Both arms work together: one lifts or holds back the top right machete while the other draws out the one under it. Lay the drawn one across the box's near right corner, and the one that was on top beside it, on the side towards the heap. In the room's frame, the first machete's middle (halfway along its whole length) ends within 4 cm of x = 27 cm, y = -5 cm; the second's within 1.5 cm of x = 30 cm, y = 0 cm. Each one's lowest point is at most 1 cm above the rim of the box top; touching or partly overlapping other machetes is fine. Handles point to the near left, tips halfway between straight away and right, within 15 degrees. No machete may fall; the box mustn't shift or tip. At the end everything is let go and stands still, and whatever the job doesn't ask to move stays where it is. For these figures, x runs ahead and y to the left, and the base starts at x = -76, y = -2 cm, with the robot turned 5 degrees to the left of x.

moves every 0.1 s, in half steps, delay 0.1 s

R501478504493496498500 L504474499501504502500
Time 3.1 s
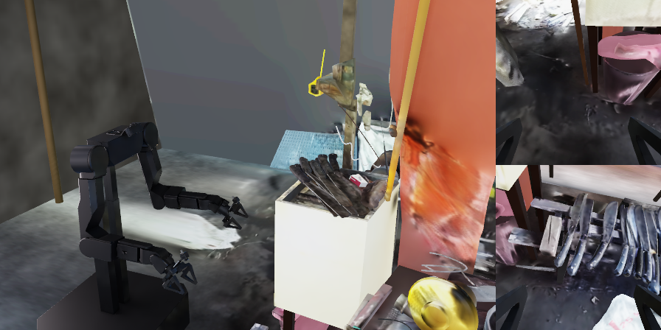C520 R445771646573554458461482410099e335746686 L498767780583552480468515406099e390746826

R504456511489490498500 L500454496502508506500
R509418518481484495500 L512404493503512503500
R509394524472478494500 L521370492505516502500
R509384529469478491500 L524354489504518499500
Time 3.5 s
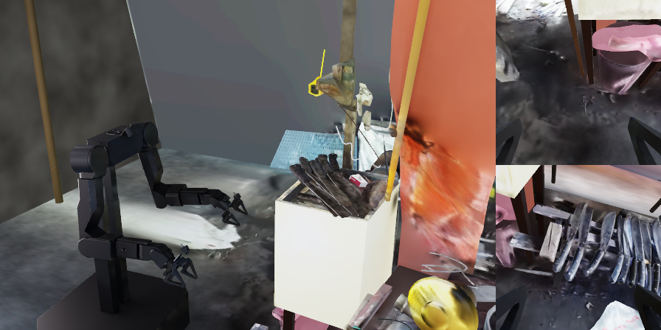C520 R446762648576550458466475409100e334745684 L498759779576560477461515409099e394744828

R507386534470478490500 L519360488504516500500
R506392543471476492500 L511368485505516502500
R504392544469478493500 L510366481503518501500
R505392547471478492500 L508368482505518502500
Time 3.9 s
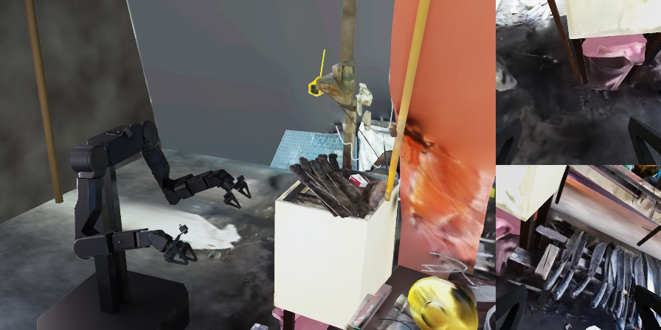C520 R448742653583538460477458412100e332743678 L500735776569566470449515415099e409738830

R507390553471476492500 L506370483505516502500
R507386553470476490500 L503372475505518502500
R506386555470478488500 L498376473505518502500e603402546
R503396563470478490500 L496378472506518504500e617340605
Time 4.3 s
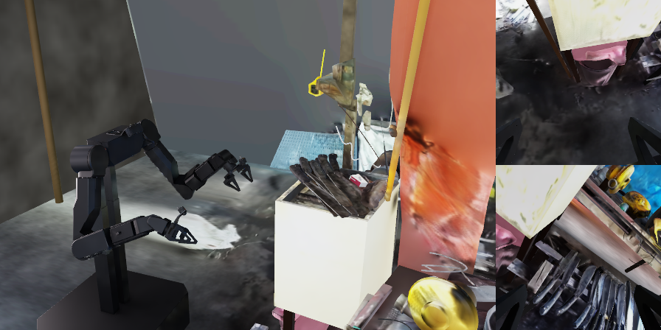C520 R449724662590528466487443419100e334740671 L500710770560570462438511422099e426727830

R503400569471476492500 L496386489520516501500
R500402573470478490500 L493388481517516500500
R499402575470478488500 L480394459512520504500e571324533
R496412585471476492500 L479398461513518506500e556326517
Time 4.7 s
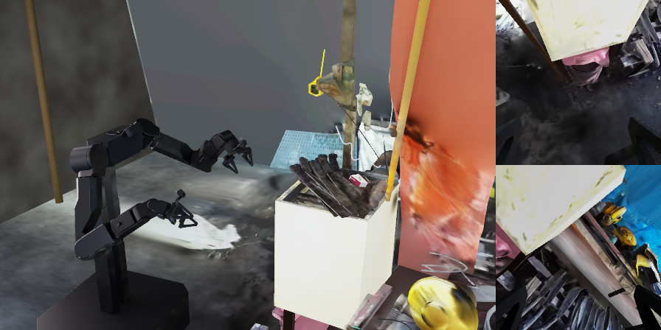C520 R450705676595518476496428431100e341736665 L497685762549576458427510433099e447689845

R495416581470478490500 L485394473512514504500
R494418586470478488500 L483398466510514505500
R492428591471478492500 L477408457510516509500e518358480
R492438585476480492500 L481420462508512505500
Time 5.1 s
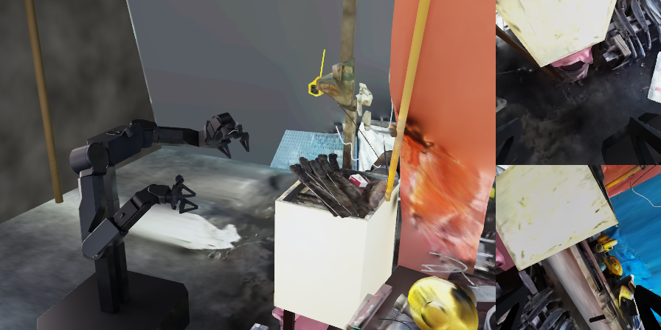C520 R450693689598511485501417444100e349733661 L492666755540581457419510442099e454663845

R490446575481482490500 L488432468507508502500
R491458570483484494500 L478450459505510509500e501418470
R493472548488488496500 L486470469506506504500e498432479
R493468550489488494500 L487458471504506500500
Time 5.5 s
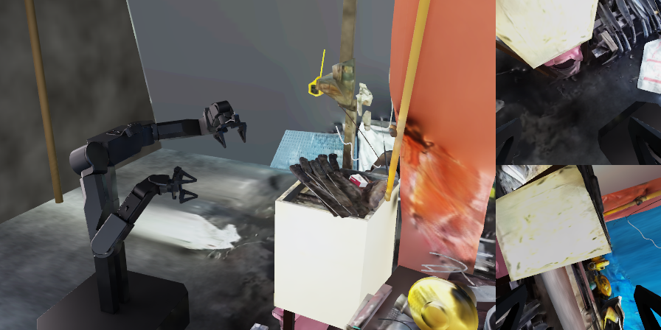C520 R450685701600507493503410456100e359729660 L488653749535583457415509448099e455644841

R490474557483488496500 L476460466505510509500
R490462575482484492500 L470448449505514507500
R490468551489488494500 L481458467503508501500e488434475
R489474549489488494500 L482466470503506503500e488442475
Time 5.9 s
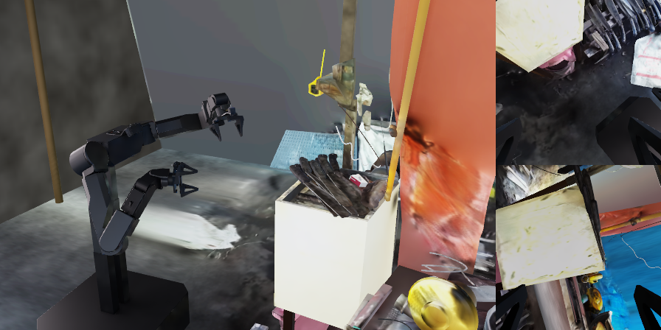C520 R450680711600504500504407464100e367727661 L484644743529585456412507453099e454633835

R488478558483488496500 L476466466509508507500
R488470573480484493500 L468450450507512506500
R488472552489488494500 L473464459503510503500
R488482547490490495500 L479470467503506503500
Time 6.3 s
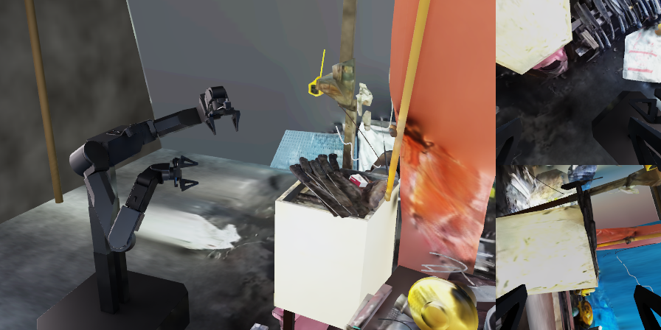C520 R449676721600502507504404474100e375724664 L479636736524587457409505459099e452622829

R489484556485488495500 L474474467505508507500e481448469
R488478563485486495500e549474509 L472466460504508505500e477442462
R488480547487490494500e540474504 L476468464504506500500
R490490534490490497500 L487484477
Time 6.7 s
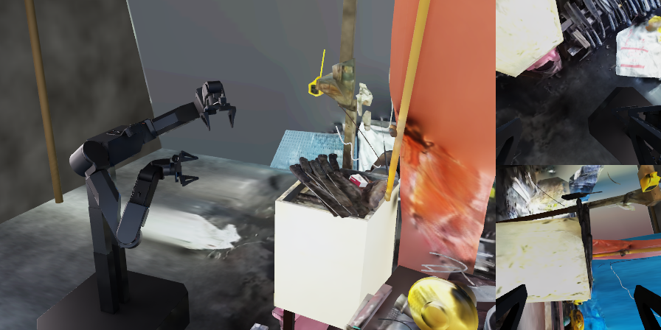C520 R449673729599501512503402482100e383721666 L474629730519589458407502463099e449613824

R490494530493492498500 L488492481503504503500
R489494528495492498500 L484490480503506503500e476458483
R490492530495492498500 L483488479503506503500e470450484
R490496523493494498500 L494486490506500498500
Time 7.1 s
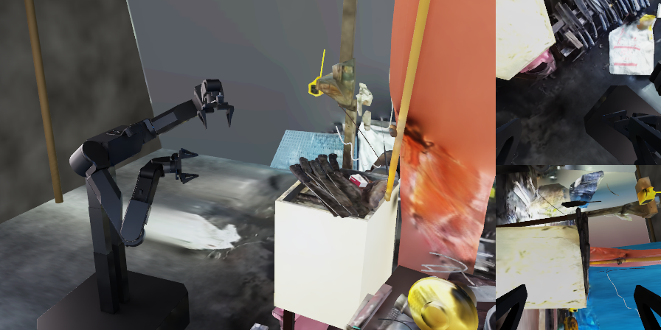C520 R448672734599500515503401486100e386719667 L471627727515590458406500466099e447609821

R492494523495494498500 L490494485
R491496521495494498500 L489496483503504503500e481472484
R491496521495496498500 L485494482503506501500e476466483
R492494518495496498500 L494490490
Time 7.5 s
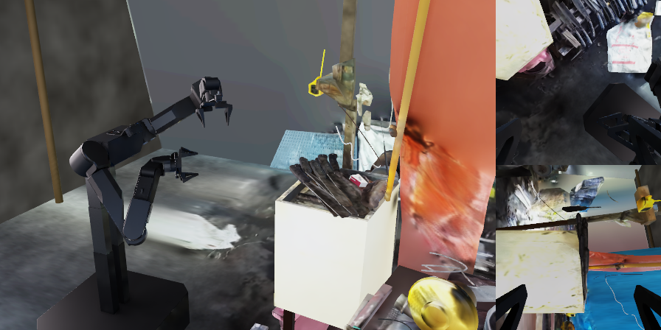C520 R448672737598500518502401488100e388718668 L469626725514590459405499467099e444604819

R493494516495496498500 L493498492
R495498508 L495504493
R494500507 L495504493
R493500505 L495504493
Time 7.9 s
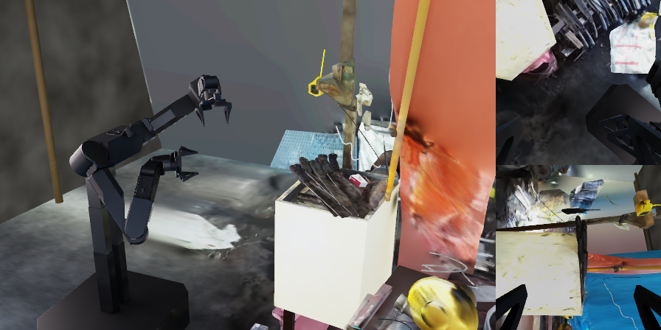C520 R447671738598500519502401490100e390717669 L469624725515590459406501467099e442601818

R495500504 L496502495
R495500504
R495498504
R494498502
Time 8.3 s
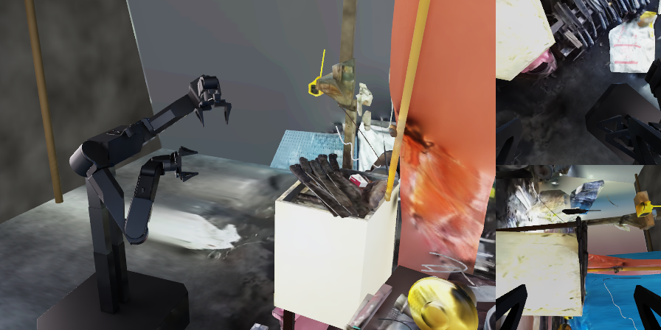C520 R447672739598500519502400491100e390717669 L469625724514590459405500468099e442601818

R496498501
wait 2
B505500500
B510501500
B515501500
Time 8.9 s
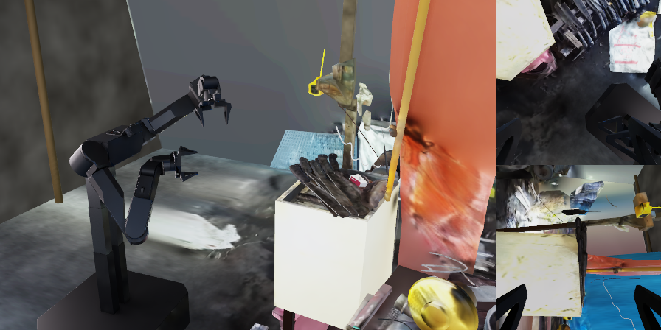C520 R447671739598500519502400491100e390717669 L469625724514590459405500468099e442601817

B519501500
B520502500
B521502500
B521502500
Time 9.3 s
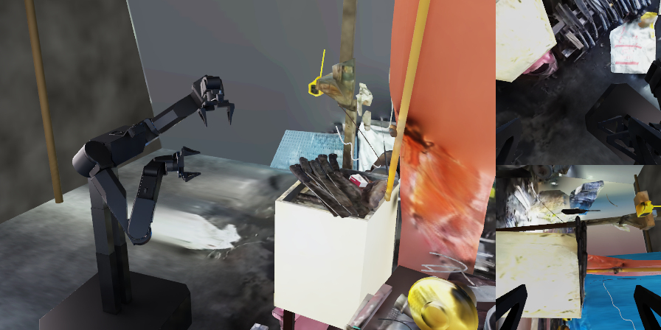C520 R451671738598500519502400491100e394717667 L472625722514590459405500468099e446601816

B521502500
B521502500
B521502500
B520503500
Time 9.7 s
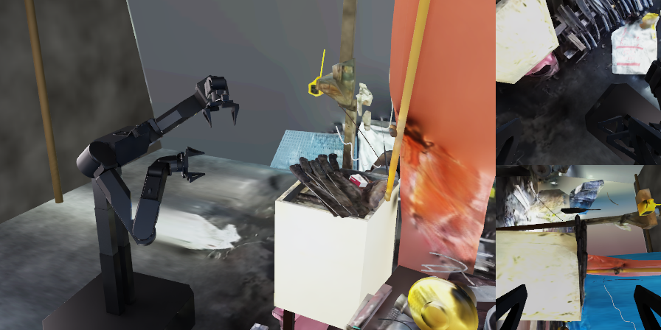C520 R456671736598500519502400491100e399717666 L477625721514590459405500468099e450601815

B520503500
B520503500
B520502500
B521502500
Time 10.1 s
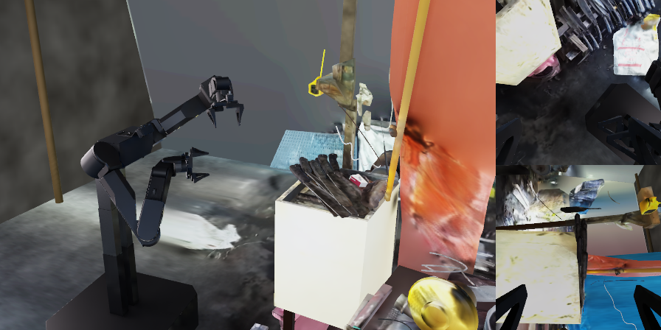C520 R460671735598500519502400491100e403717664 L482625719514590459405500468099e455601813

B521502500
B521502500
B521502500
B520502500
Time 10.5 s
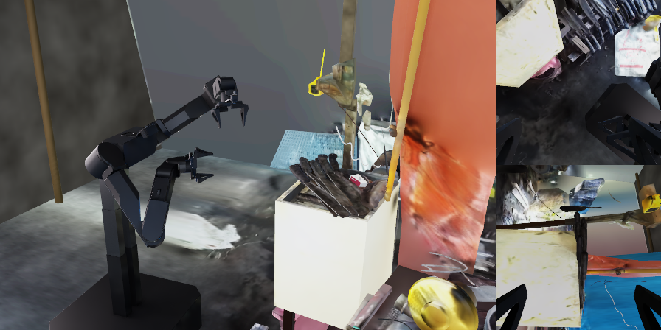C520 R465671733598500519502400491100e408717663 L487625718514590459405500468099e460601812

B520502500
B520503500
B520503500
B521503500
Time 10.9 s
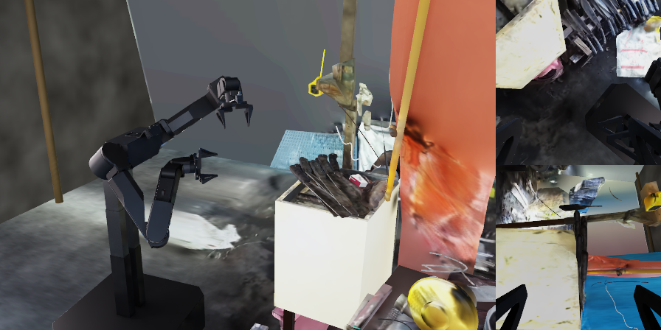C520 R470671732598500519502400491100e413717661 L492625716514590459405500468099e465601810

B521502500
B521502500
B521502500
B521502500
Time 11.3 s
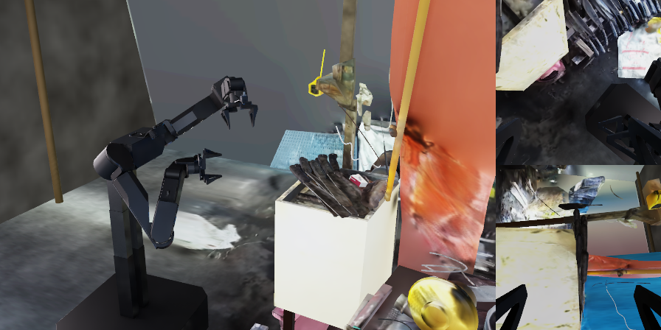C520 R475671730598500519502400491100e418717660 L496625715514590459405500468099e470601809

B520502500
B520502500
B520503500
B520503500
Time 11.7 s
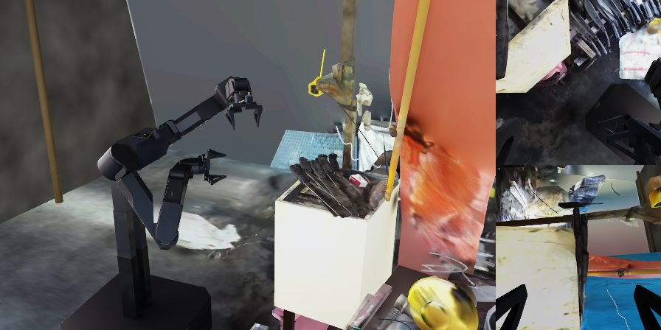C520 R480671729598500519502400491100e423717658 L501625713514590459405500468099e474601807

B521503500
B521502500
B521502500
B521502500
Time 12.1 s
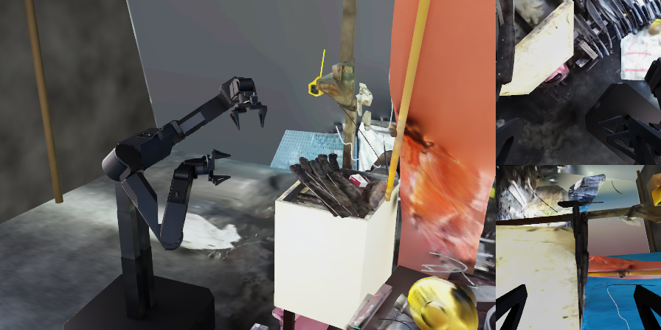C520 R484671727598500519502400491100e427717657 L506625712514590459405500468099e479601806

B521502500
B520502500
B520503500
B520503500
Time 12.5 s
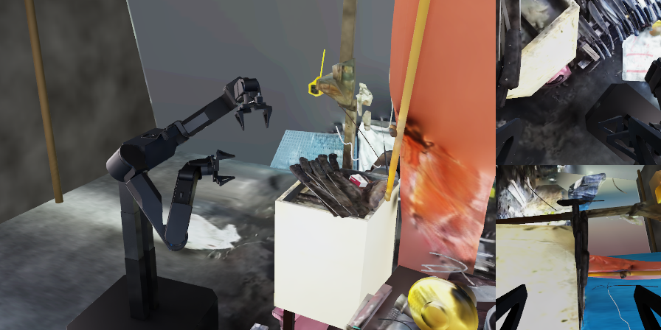C520 R490671726598500519502400491100e433717655 L511625710514590459405500468099e485601804

B520503500
B521502500
B521502500
B521502500
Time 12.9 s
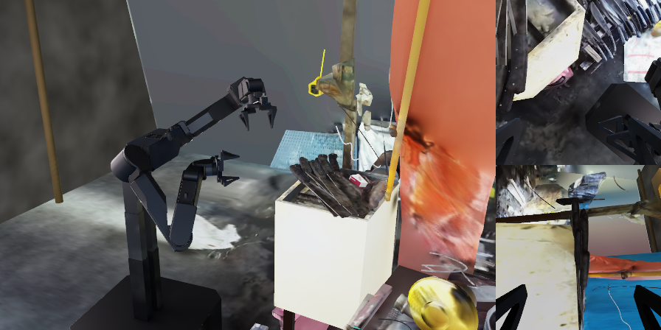C520 R494671724598500519502400491100e437717654 L516625709514590459405500468099e489601803

B521502500
B520502500
B520502500
B520503500
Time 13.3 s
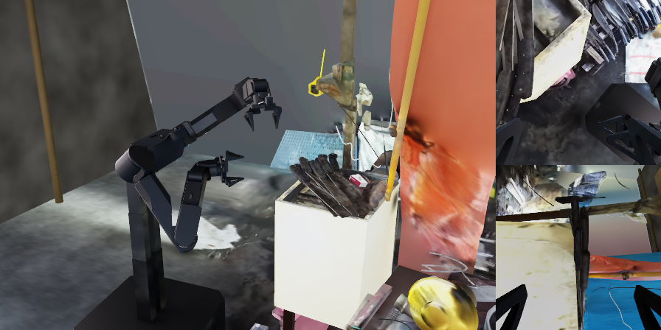C520 R499671723598500519502400491100e442717653 L520625707514590459405500468099e494601801

B520503500
B521503500
B521502500
B521502500
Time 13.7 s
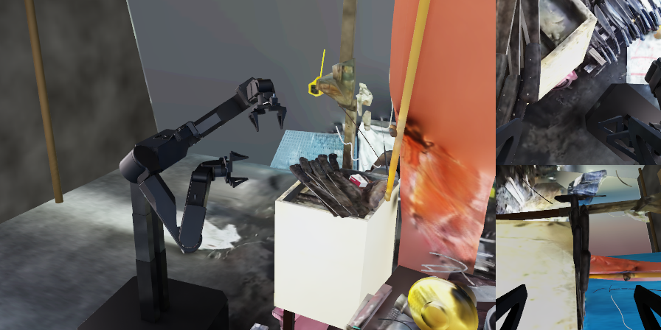C520 R504671721598500519502400491100e447717651 L525625706514590459405500468099e498601800

B521502500
B520502500
B520502500
B520502500
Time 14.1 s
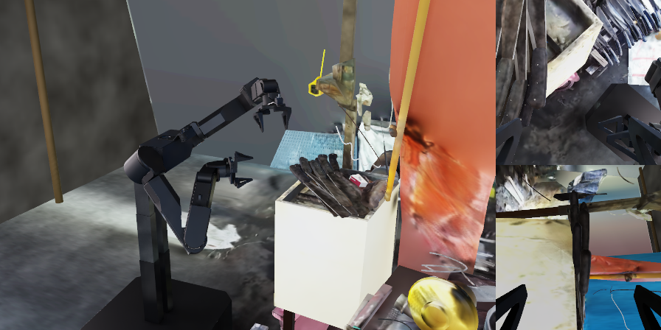C520 R508671720598500519502400491100e451717650 L530625705514590459405500468099e503601798

B520503500
B521503500
B521503500
B521502500
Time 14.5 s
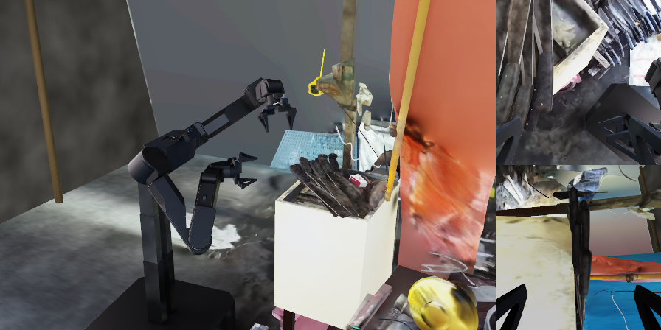C520 R513671718598500519502400491100e456717648 L535625703514590459405500468099e508601797

B521502500
B521502500
B520502500
B520502500
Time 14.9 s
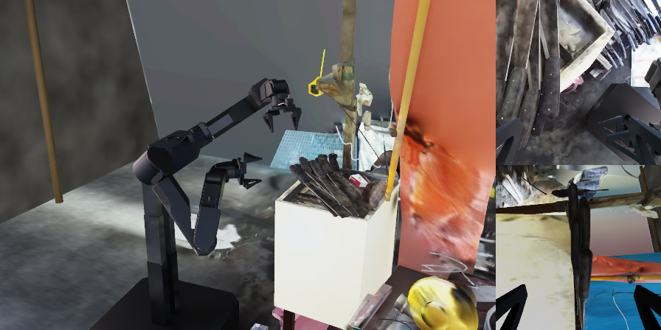C520 R518671717598500519501400491100e461717647 L540625702514590459405500468099e513601796

B520502500
B520503500
B521503500
B521503500
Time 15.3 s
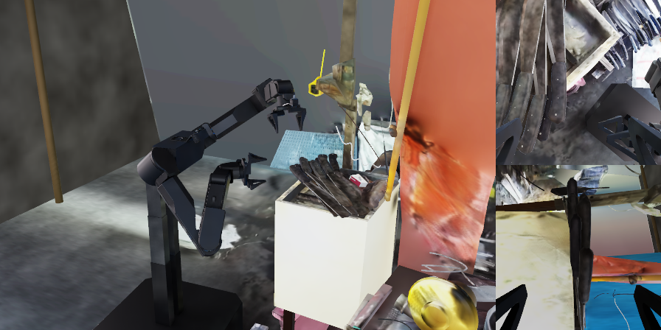C520 R523671715598500519501400491100e466717645 L545625700514590459405500468099e518601794

B521502500
B521502500
B516502500
B511502500
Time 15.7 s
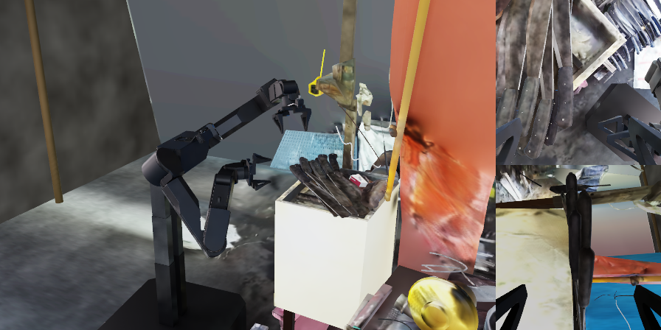C520 R528671714598500519501400491100e470717644 L549625699514590459405500468099e522601793

B506501500
hold
hold
hold
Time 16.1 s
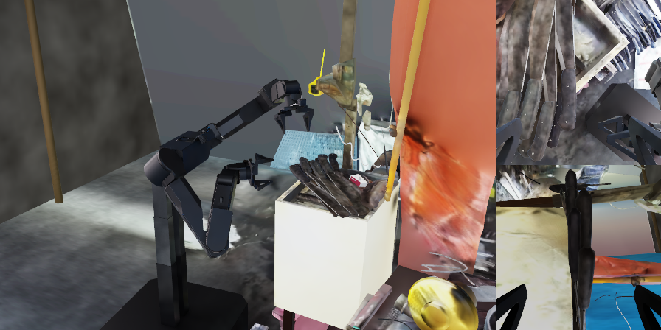C520 R529671714598500519501400491100e472717643 L551625698514590459405500468099e524601792

hold
R500500500500500500460 L501520491507498497460
R500500500500500500460 L500540483514498492460
R500498500500500500463 L496562474522498485462
R500500500500500500483 L490574469526498484483e483474444
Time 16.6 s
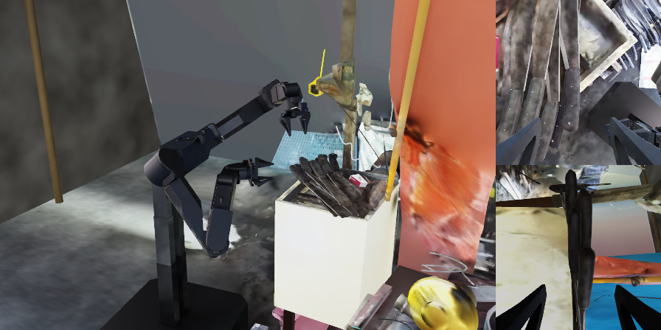C520 R529671714598500519501400491057e472717643 L552629697519592464406506465056e524600789

L490572474525500486500e477472447
L494568483525498486500
L501570485524496484500
L501568487523498487500
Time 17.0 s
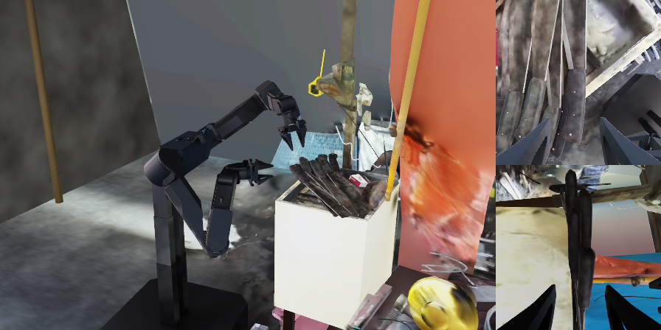C520 R529671714598500519501400491046e472717643 L553641692529593480409521464045e521596779

L497570486520500490500e484488446
L504564494516500492500e482488453
L506558504519498493500
L501538497512500493500
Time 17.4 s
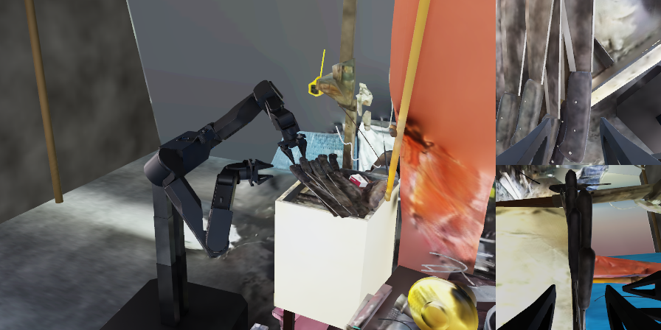C520 R529671714598500519501400491046e472717643 L554654690536593492412531465045e519595770

L499530496509500495500
Re503490492 L499532498
Re503490492 L503530501
L503530503
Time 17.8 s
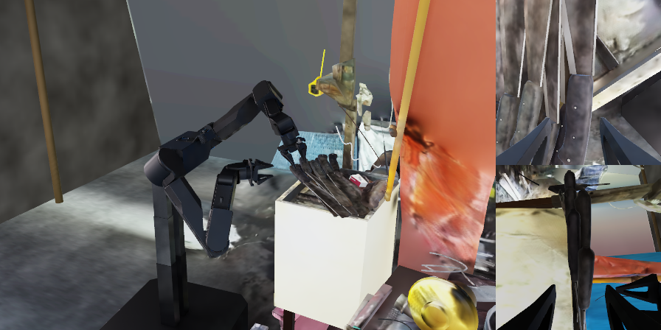C520 R529671714598499520501400491046e472717643 L555657690540591495413536465045e518595766

L501534504
L501534504
L501534504
L503534503
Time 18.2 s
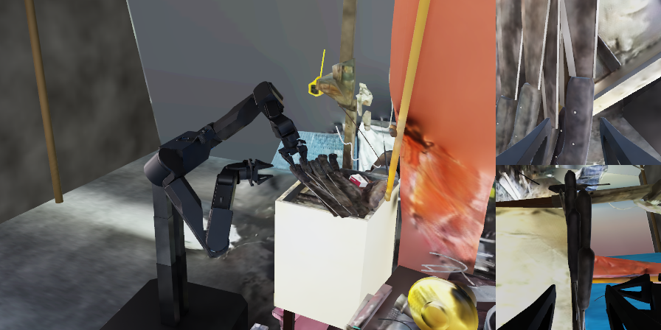C520 R529671714598499519501400491046e473716643 L556659690540591495413536466045e519596766

L501528504
L500522504
L499518503
L499516503
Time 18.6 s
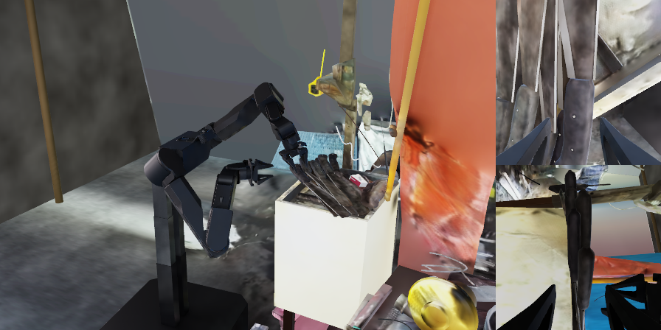C520 R529671714598499520501400491046e473716642 L556661690540592495413536466045e520597766

L499516503
L499512503
L499506503
hold
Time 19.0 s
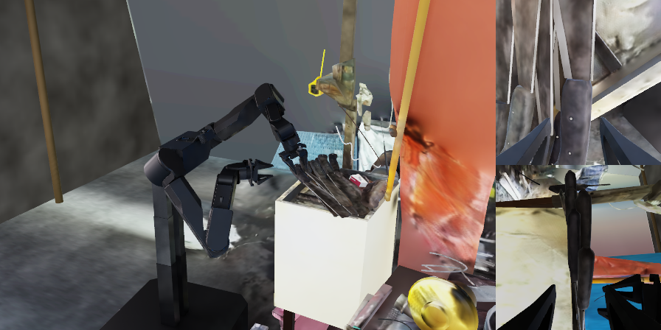C520 R529671714598499520501400491046e473716642 L556663690539592496413536467045e520597765

hold
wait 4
L504510500
L509522501
L510528503
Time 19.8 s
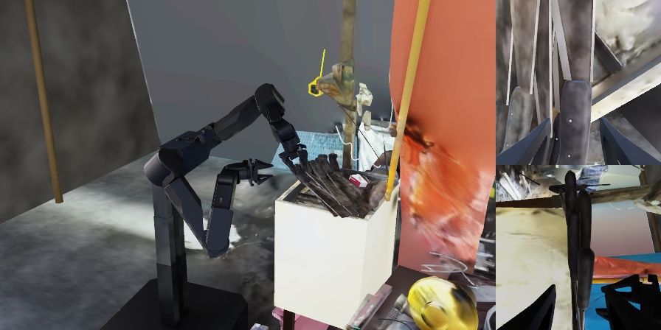C520 R529671714598499520501400491046e473716642 L556664690540592496413536467045e521598765

L508524503
L505510502
L503508503
L506508504
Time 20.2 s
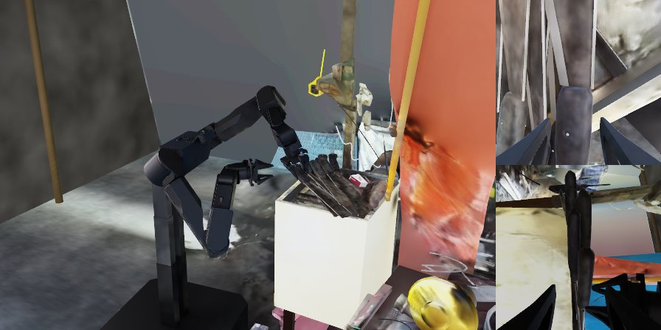C520 R529671714598499520501400491046e473716642 L558668690539592496413536467045e522600764

L504512505
L507510506
L506510504e514514509
L507508506e514514509
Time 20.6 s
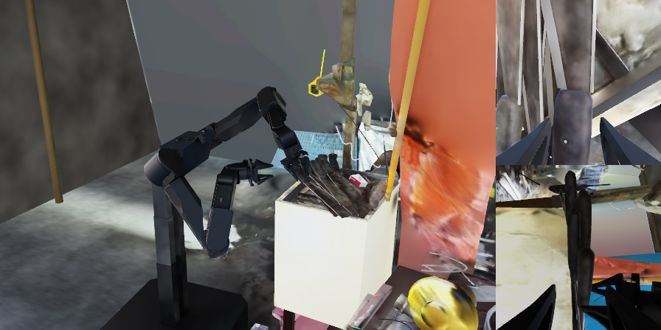C520 R529671714598499520501400491046e473716642 L559671690540591497413537467045e523601764

L501508504
L500494500
L499492498
L499490498
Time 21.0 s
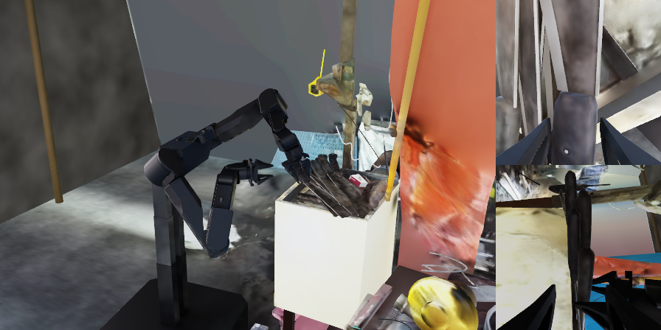C520 R529671714598499520501400491046e473716642 L559673691540592497413537467045e525603765

L500492500
L499490498
L500492500
L500492500
L501494502
L500496500
hold
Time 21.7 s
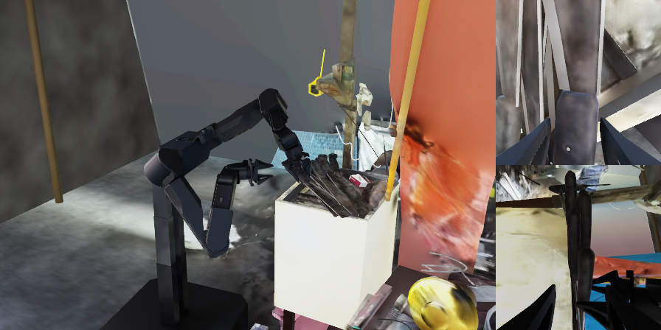C520 R529671714598499520501400491046e473716642 L559673691539592497413536467045e525603765

hold
L500498500500502500460
L500498500500502500460
L500498500500500500462
L500498500500500500462
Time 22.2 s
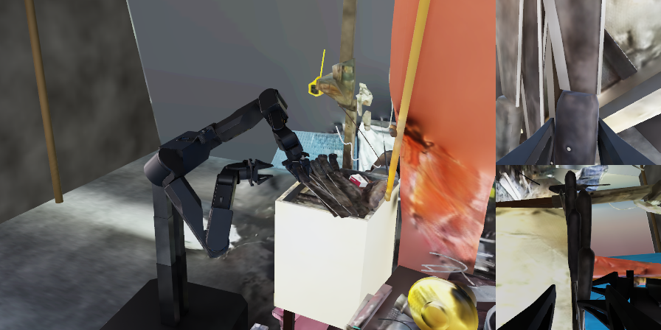C520 R529671714598499520501400491046e473716642 L559672691539592496413536467038e525603765

L500500500500500500462
L494494496500502500490
L489488494500504500490
L479484491500508500490
L472480487500510500490
L473464487499506498490
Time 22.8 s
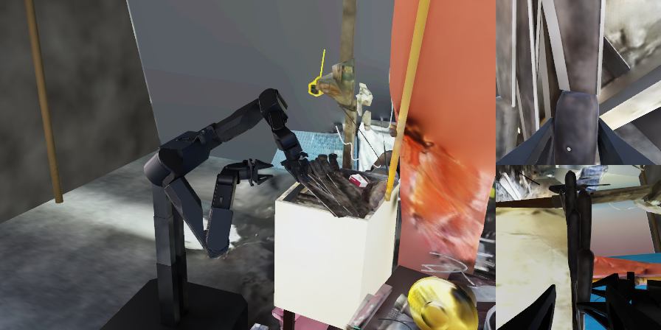C520 R529671714598499520501400491046e473716642 L557673691538592496412535470038e525603766

L478446487
R507500502 L494424490
R513500501 L507408491494502496490
R517502500 L516416492494498496490
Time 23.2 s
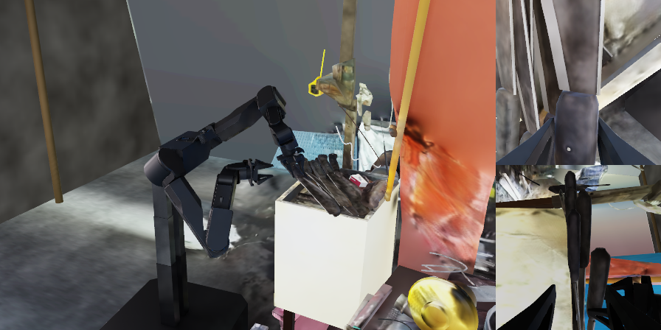C520 R529671714598499520501400491046e473716642 L553666691537593497410535474038e522600767

R540506499 L528418496492494495490e469466503
R555508503 L530426499494494496490e469466503
R558512501501504504500 L536428503496492491490
R545508500 L528442500495494493490
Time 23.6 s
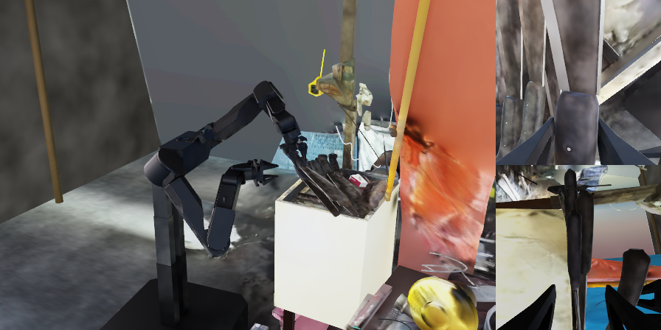C520 R536672714598499520501400490046e474715642 L557655691537593496410534473038e519595768

R537506503 L522456500497496497490
R532502505 L519460499
R529502504 L518462497496496495490e479480495
R525502503 L515464499496498495490e479480495
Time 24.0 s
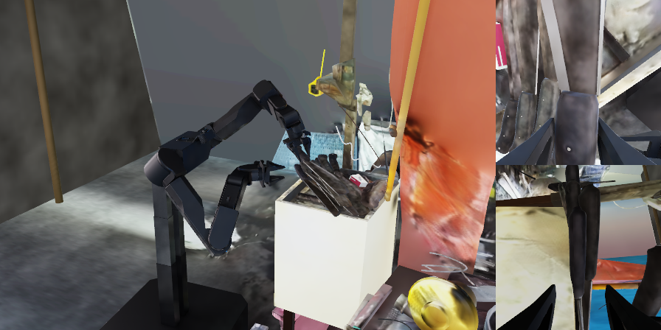C520 R542673715598500520502401490046e475714643 L559650692536593495410533472038e518594768

R522502502 L515462501497496493490
R521502505 L514470497496496495490
R521500505 L512470498
R519500505 L512470498
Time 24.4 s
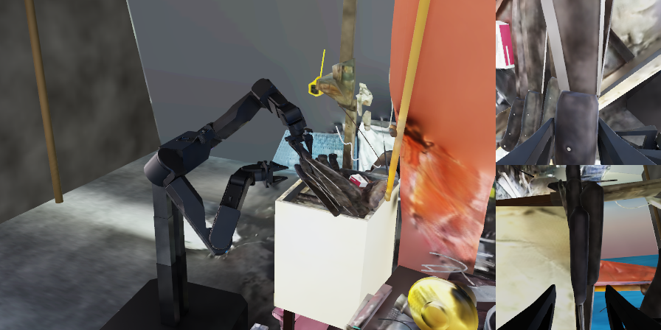C520 R545673715598500520502401490046e476714643 L561648693537593496410534472038e517593769

R514500503 L509474496
R508500503 L507476495
R505498502 L505478496
R505498502 L505478496
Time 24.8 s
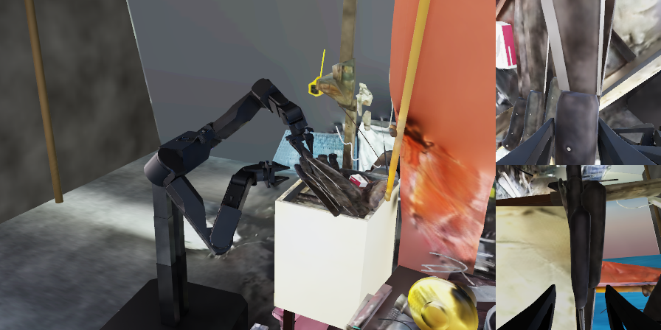C520 R547674715598500520502401490046e476713643 L562647693537593496410534472038e516593769

R505498502 L505478496
R505498502 L503482497
R503498503 L499490498
hold
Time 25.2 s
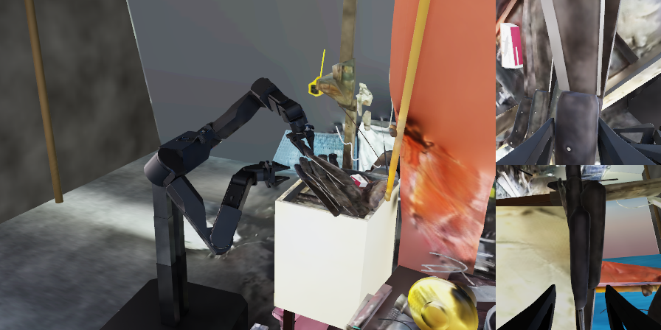C520 R547674715598500519502401490046e476713644 L563645693538592495411535470038e516592769

hold
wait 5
R520502507
R537502513
R530506512
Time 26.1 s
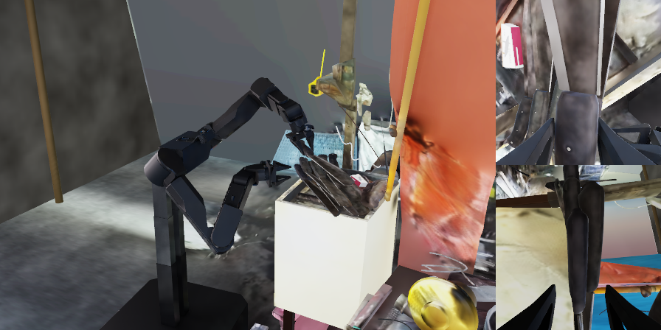C520 R549673716598499519501401490046e477713645 L563644693539592495411536470038e515592769

R526506505
R525504503
R527502504
R519500504
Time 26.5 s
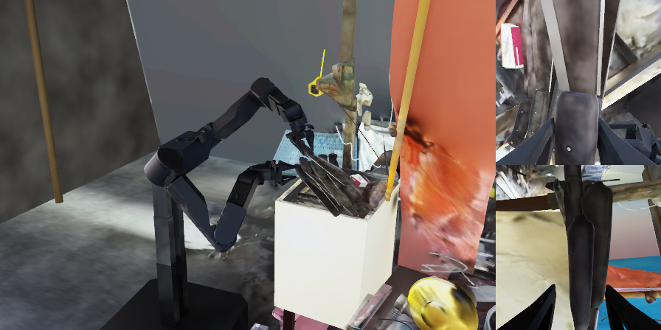C520 R555674717598499519501401490046e480712646 L563644693539592495411536470038e515592769

R514504503
R514504503
R517502504
R513500501
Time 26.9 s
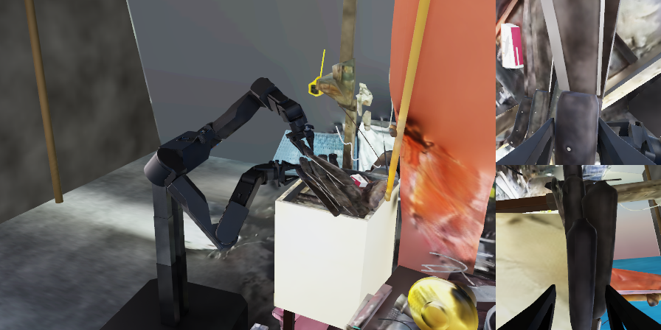C520 R558674718598500519502401490046e481711647 L563644693539592495411536470038e515592769

R511502502
R511502502
R508502503
hold
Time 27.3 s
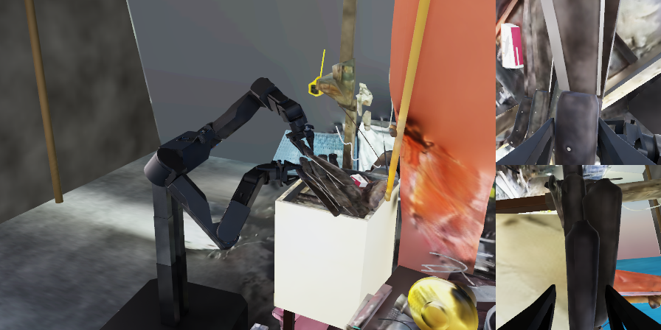C520 R560674718598500519502401490046e482710648 L563644693539592495411536470038e515592769

R500500500500500500460
R500500500500500500460
R500504500498500501471
R499498498500500500477
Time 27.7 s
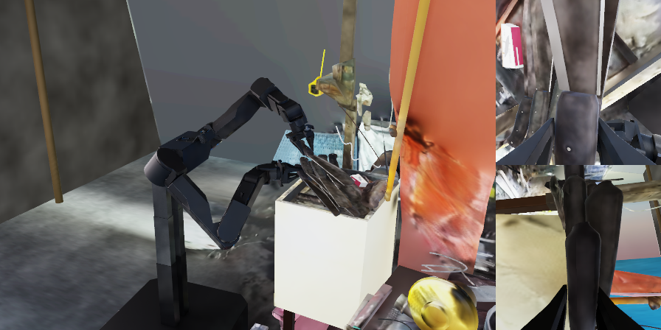C520 R560674719598500519502400491025e483710648 L563644693539592495411536470038e515592769

R499498498500500500477
R499498498500500500477
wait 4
R493498498
R488496496
R478496493
R470496490
R465494486
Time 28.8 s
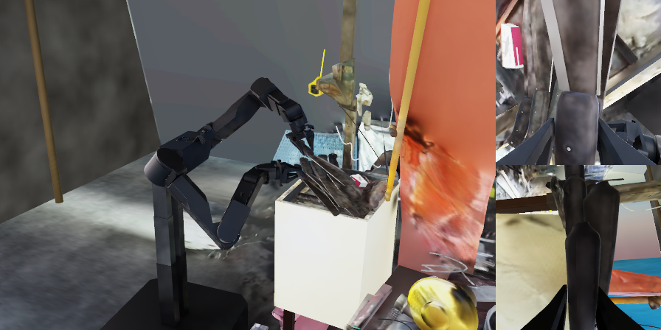C520 R559674718598501519502400491025e482710647 L563644693539592495411536470038e515592769

R459492484
R458490480
R455488479
R459482460503496497490
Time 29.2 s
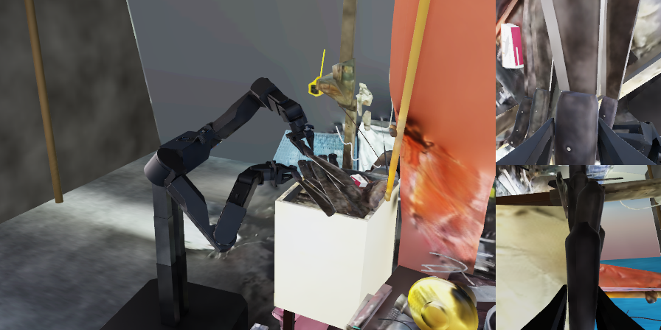C520 R553674715598502519503400492025e479711643 L563644693539592495411536470038e515592769

R462476442503492497490
R475478441
R480480437502500495490
R477482447502494495490
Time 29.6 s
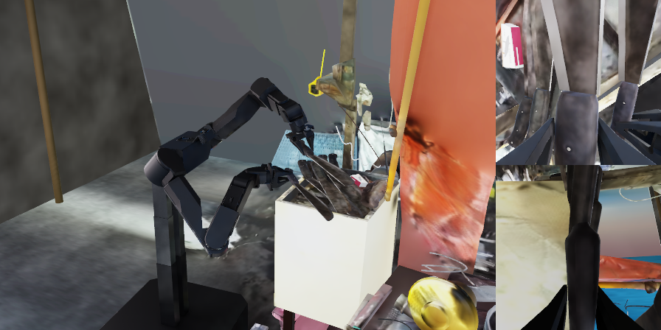C520 R549673705597503522505400492024e471710634 L563644693539592495411536470038e515592769

R478484442502496493490
R482486447
R479488463503498497490
R479488474503496497490
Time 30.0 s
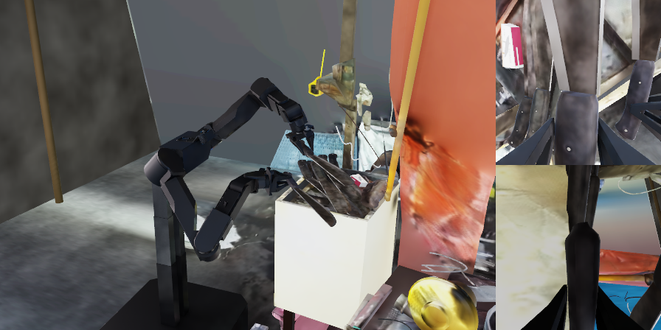C520 R547674695597502524504400491024e463709626 L563644693539592495411536470038e515592769

R482490477
R484490476500498496490
R485490482
R486492482
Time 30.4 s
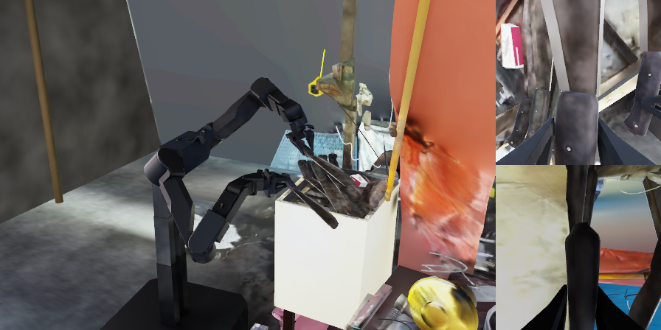C520 R545674690596502527504400492024e458708622 L563644693539592495411536470038e515592769

R488490492
R488494496
R489498500
R489498500
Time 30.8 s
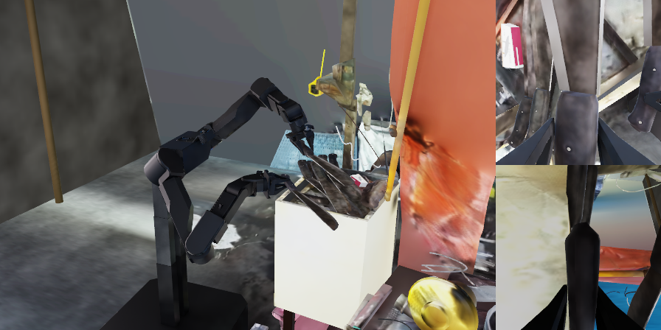C520 R544674689596501527504400491024e457708621 L563644693539592495411536470038e515592769

R492502501
R492500501
R492500501
R492500501
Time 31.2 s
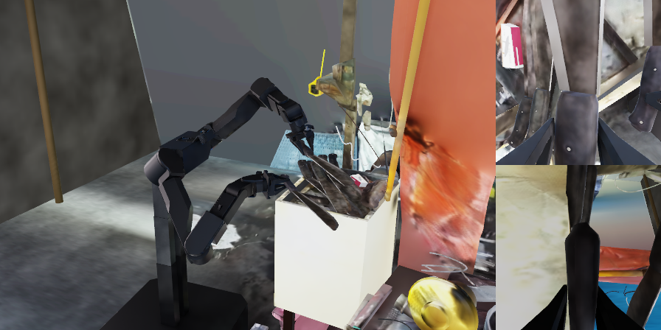C520 R544674689596500527503400491024e456708621 L563644693539592495411536470038e515592769

R492500501
R492500501
R494498500
R496498501
hold
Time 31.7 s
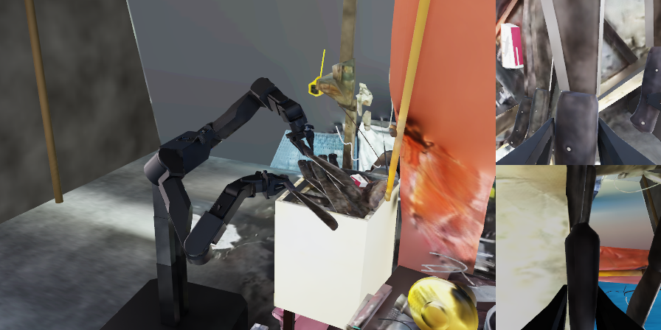C520 R544674689596500527502400491024e455708621 L563644693539592495411536470038e515592768

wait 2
R500500500500500500525 L497510486
R500498500500500500525 L494522474500502500490
R492500497500500500522 L490548463500504500490
R487502494500500500504 L491572461499504503490
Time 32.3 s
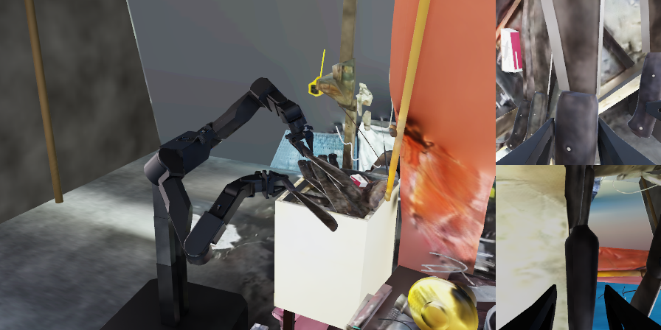C520 R543673689596499527502400491048e455708621 L561645688541591492412537470038e516593766

R490504495 L494562479
R471504492 L495568487503504503490
R450502487 L499572487498502501490
R459504488 L497558493
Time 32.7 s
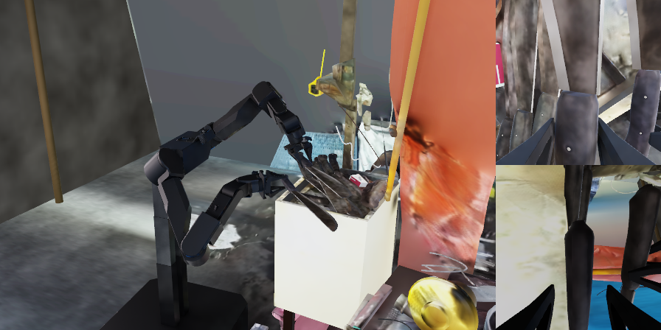C520 R538673687596499527501400491048e452709619 L561655684540591490411536471038e518596762

R455502489 L497564497503504503490
R448500488 L500564496e535540495
R442504484 L497562497e536542499
R467502493 L489546494498504507490
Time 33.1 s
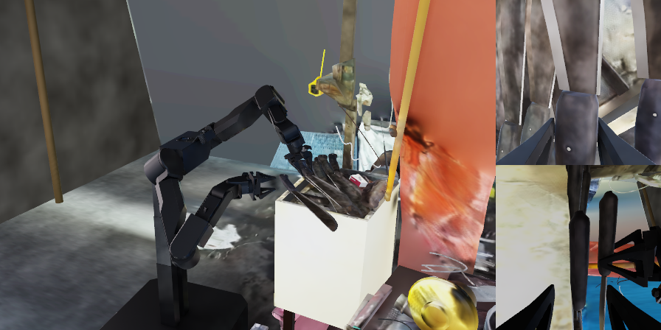C520 R529674684596499527501400491048e443708615 L561664683541591491412537472038e521599761

R475500497 L496536500
R474502495 L504524500
R473504491 L506528504
R478504493 L504532505
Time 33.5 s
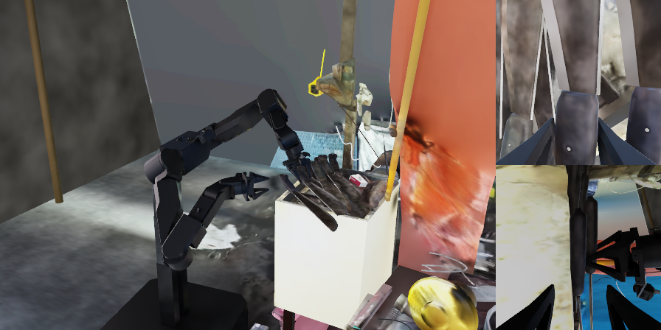C520 R523673683596499527501400491048e437707613 L559670682540591489411536473038e524603760

R486502497 L505528507
R495504498 L505526509e520524507
L505528507e522526507
L501526504
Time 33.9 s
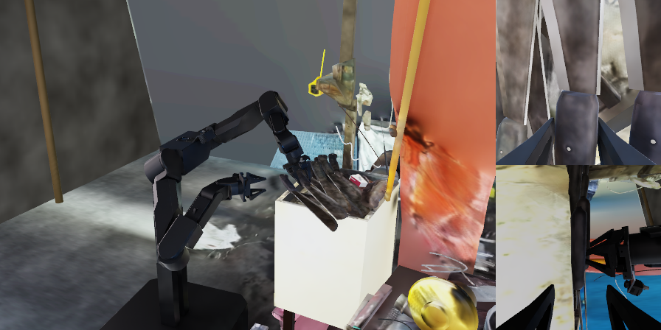C520 R520673682596499527501400491048e434707612 L560673682540591490411537474038e525605759

L501524504
L504520505
L507516506
L507514506
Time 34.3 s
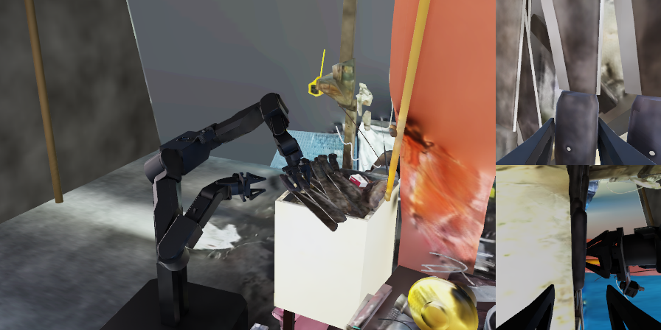C520 R520674682596499527501400491048e434707612 L559676682540591490410536474038e526607759

L507510506
L507510506
L507510506
L507510506
L504506505
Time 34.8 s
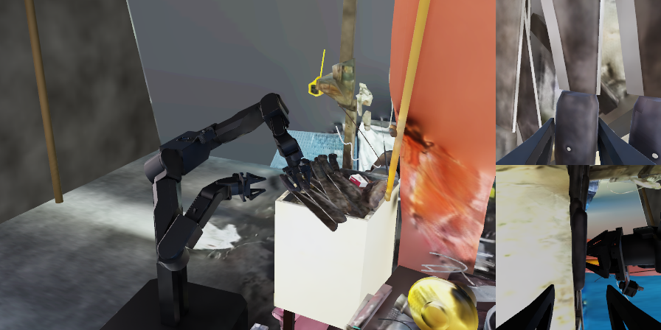C520 R520674682596499527502400491048e434707612 L560676682540591490410536474038e527607760

hold
hold
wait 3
L500500500500500500514
L500500500500500500511
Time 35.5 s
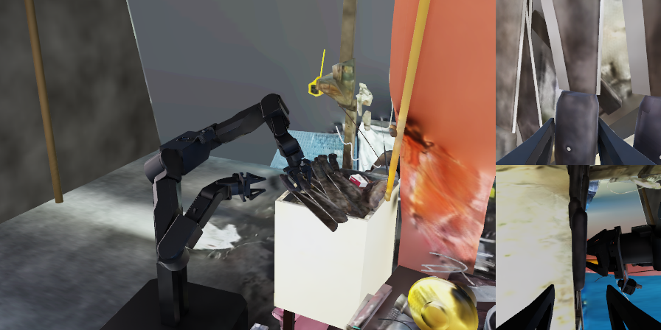C520 R520674682596499527502400491048e434707612 L560677682539591490410535473038e527608760

L500500500500500500510
L499504503
L501504504
L501504502
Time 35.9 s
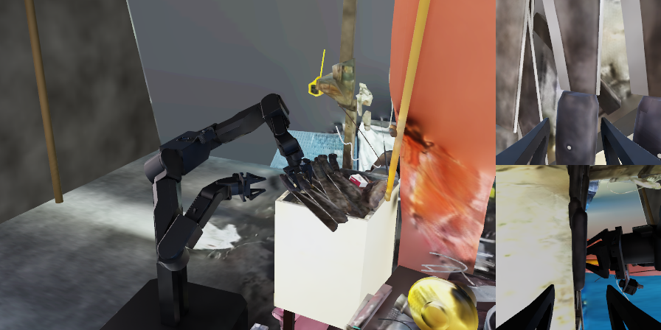C520 R520674682596499527502400491048e434707612 L560676682539591489410535473047e527607761

hold
L496494501
L494486500
L488466496
L481448495
L478408498491502510500
L477386507483504522500
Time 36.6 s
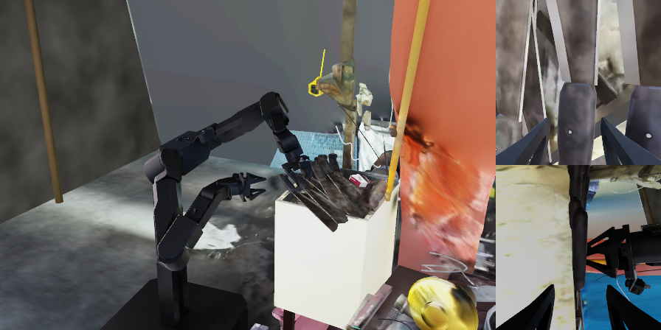C520 R520674682596499527502400491048e434707612 L557671683536593490409533474047e526605762

L496372517475498525500
L500372523476496526500
L494376517478500526500
L491376514477500524500
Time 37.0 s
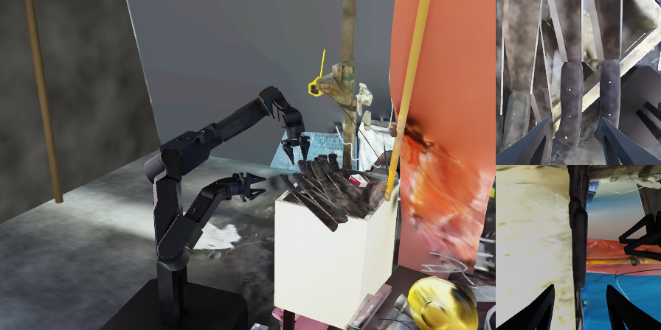C520 R520674682596499527502400491048e434707612 L552647687514596477404507473047e525601774

L499418509485498512500
L507462502492498501500
L501492497
L499496498
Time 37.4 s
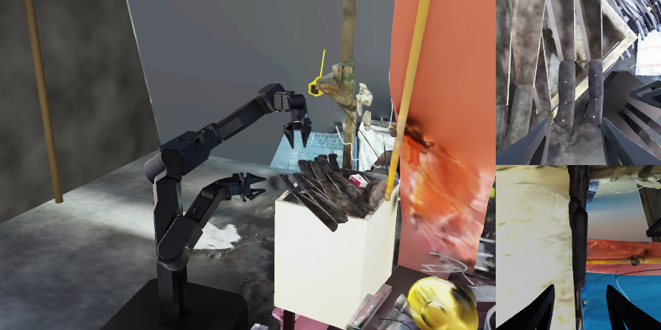C520 R520674682596499527502400491048e434707612 L552638688509595471404500472047e524600778

L499496498
L499496498
L499496496
L497496497
L497498497
L497498499
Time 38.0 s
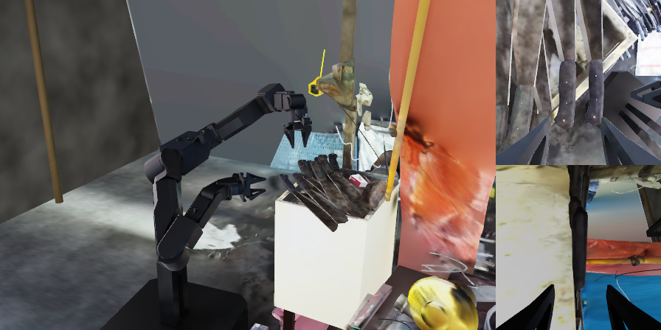C520 R520674682596499527502400491048e434707612 L553637688509595470404500472047e524600778

hold
hold
hold
hold
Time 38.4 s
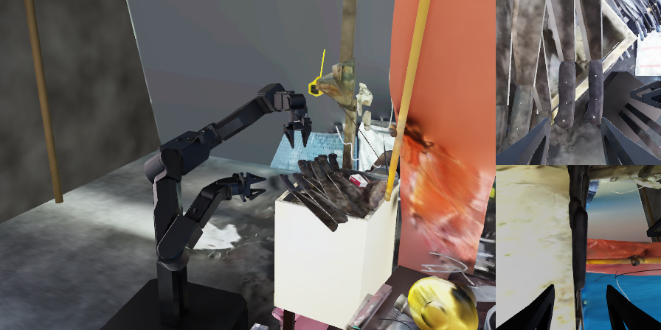C520 R520674682596499527502400491048e434707612 L553637688508595470404500472047e524600778

hold
hold
hold
hold
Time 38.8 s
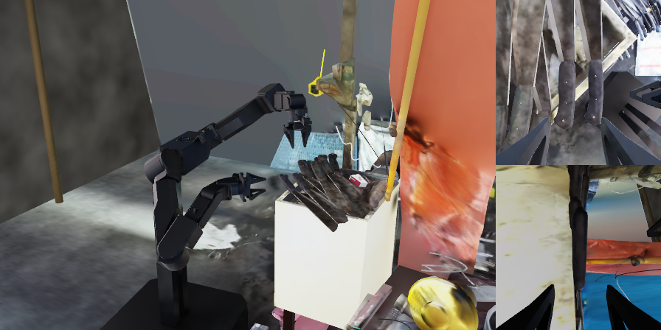C520 R520674682596499527502400491048e434707612 L553637688508595470404500472047e524600778

hold
hold
hold
hold
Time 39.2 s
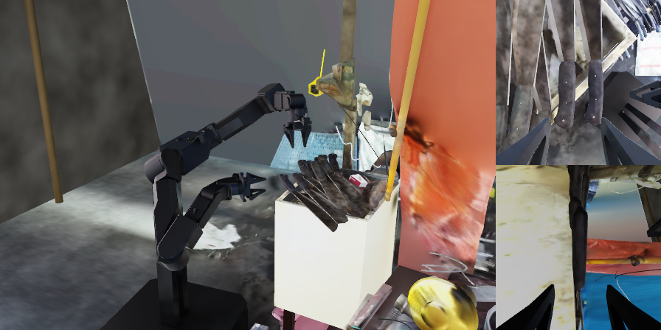C520 R520674682596499527502400491048e434707612 L553637688508595470404500472047e524600778

done
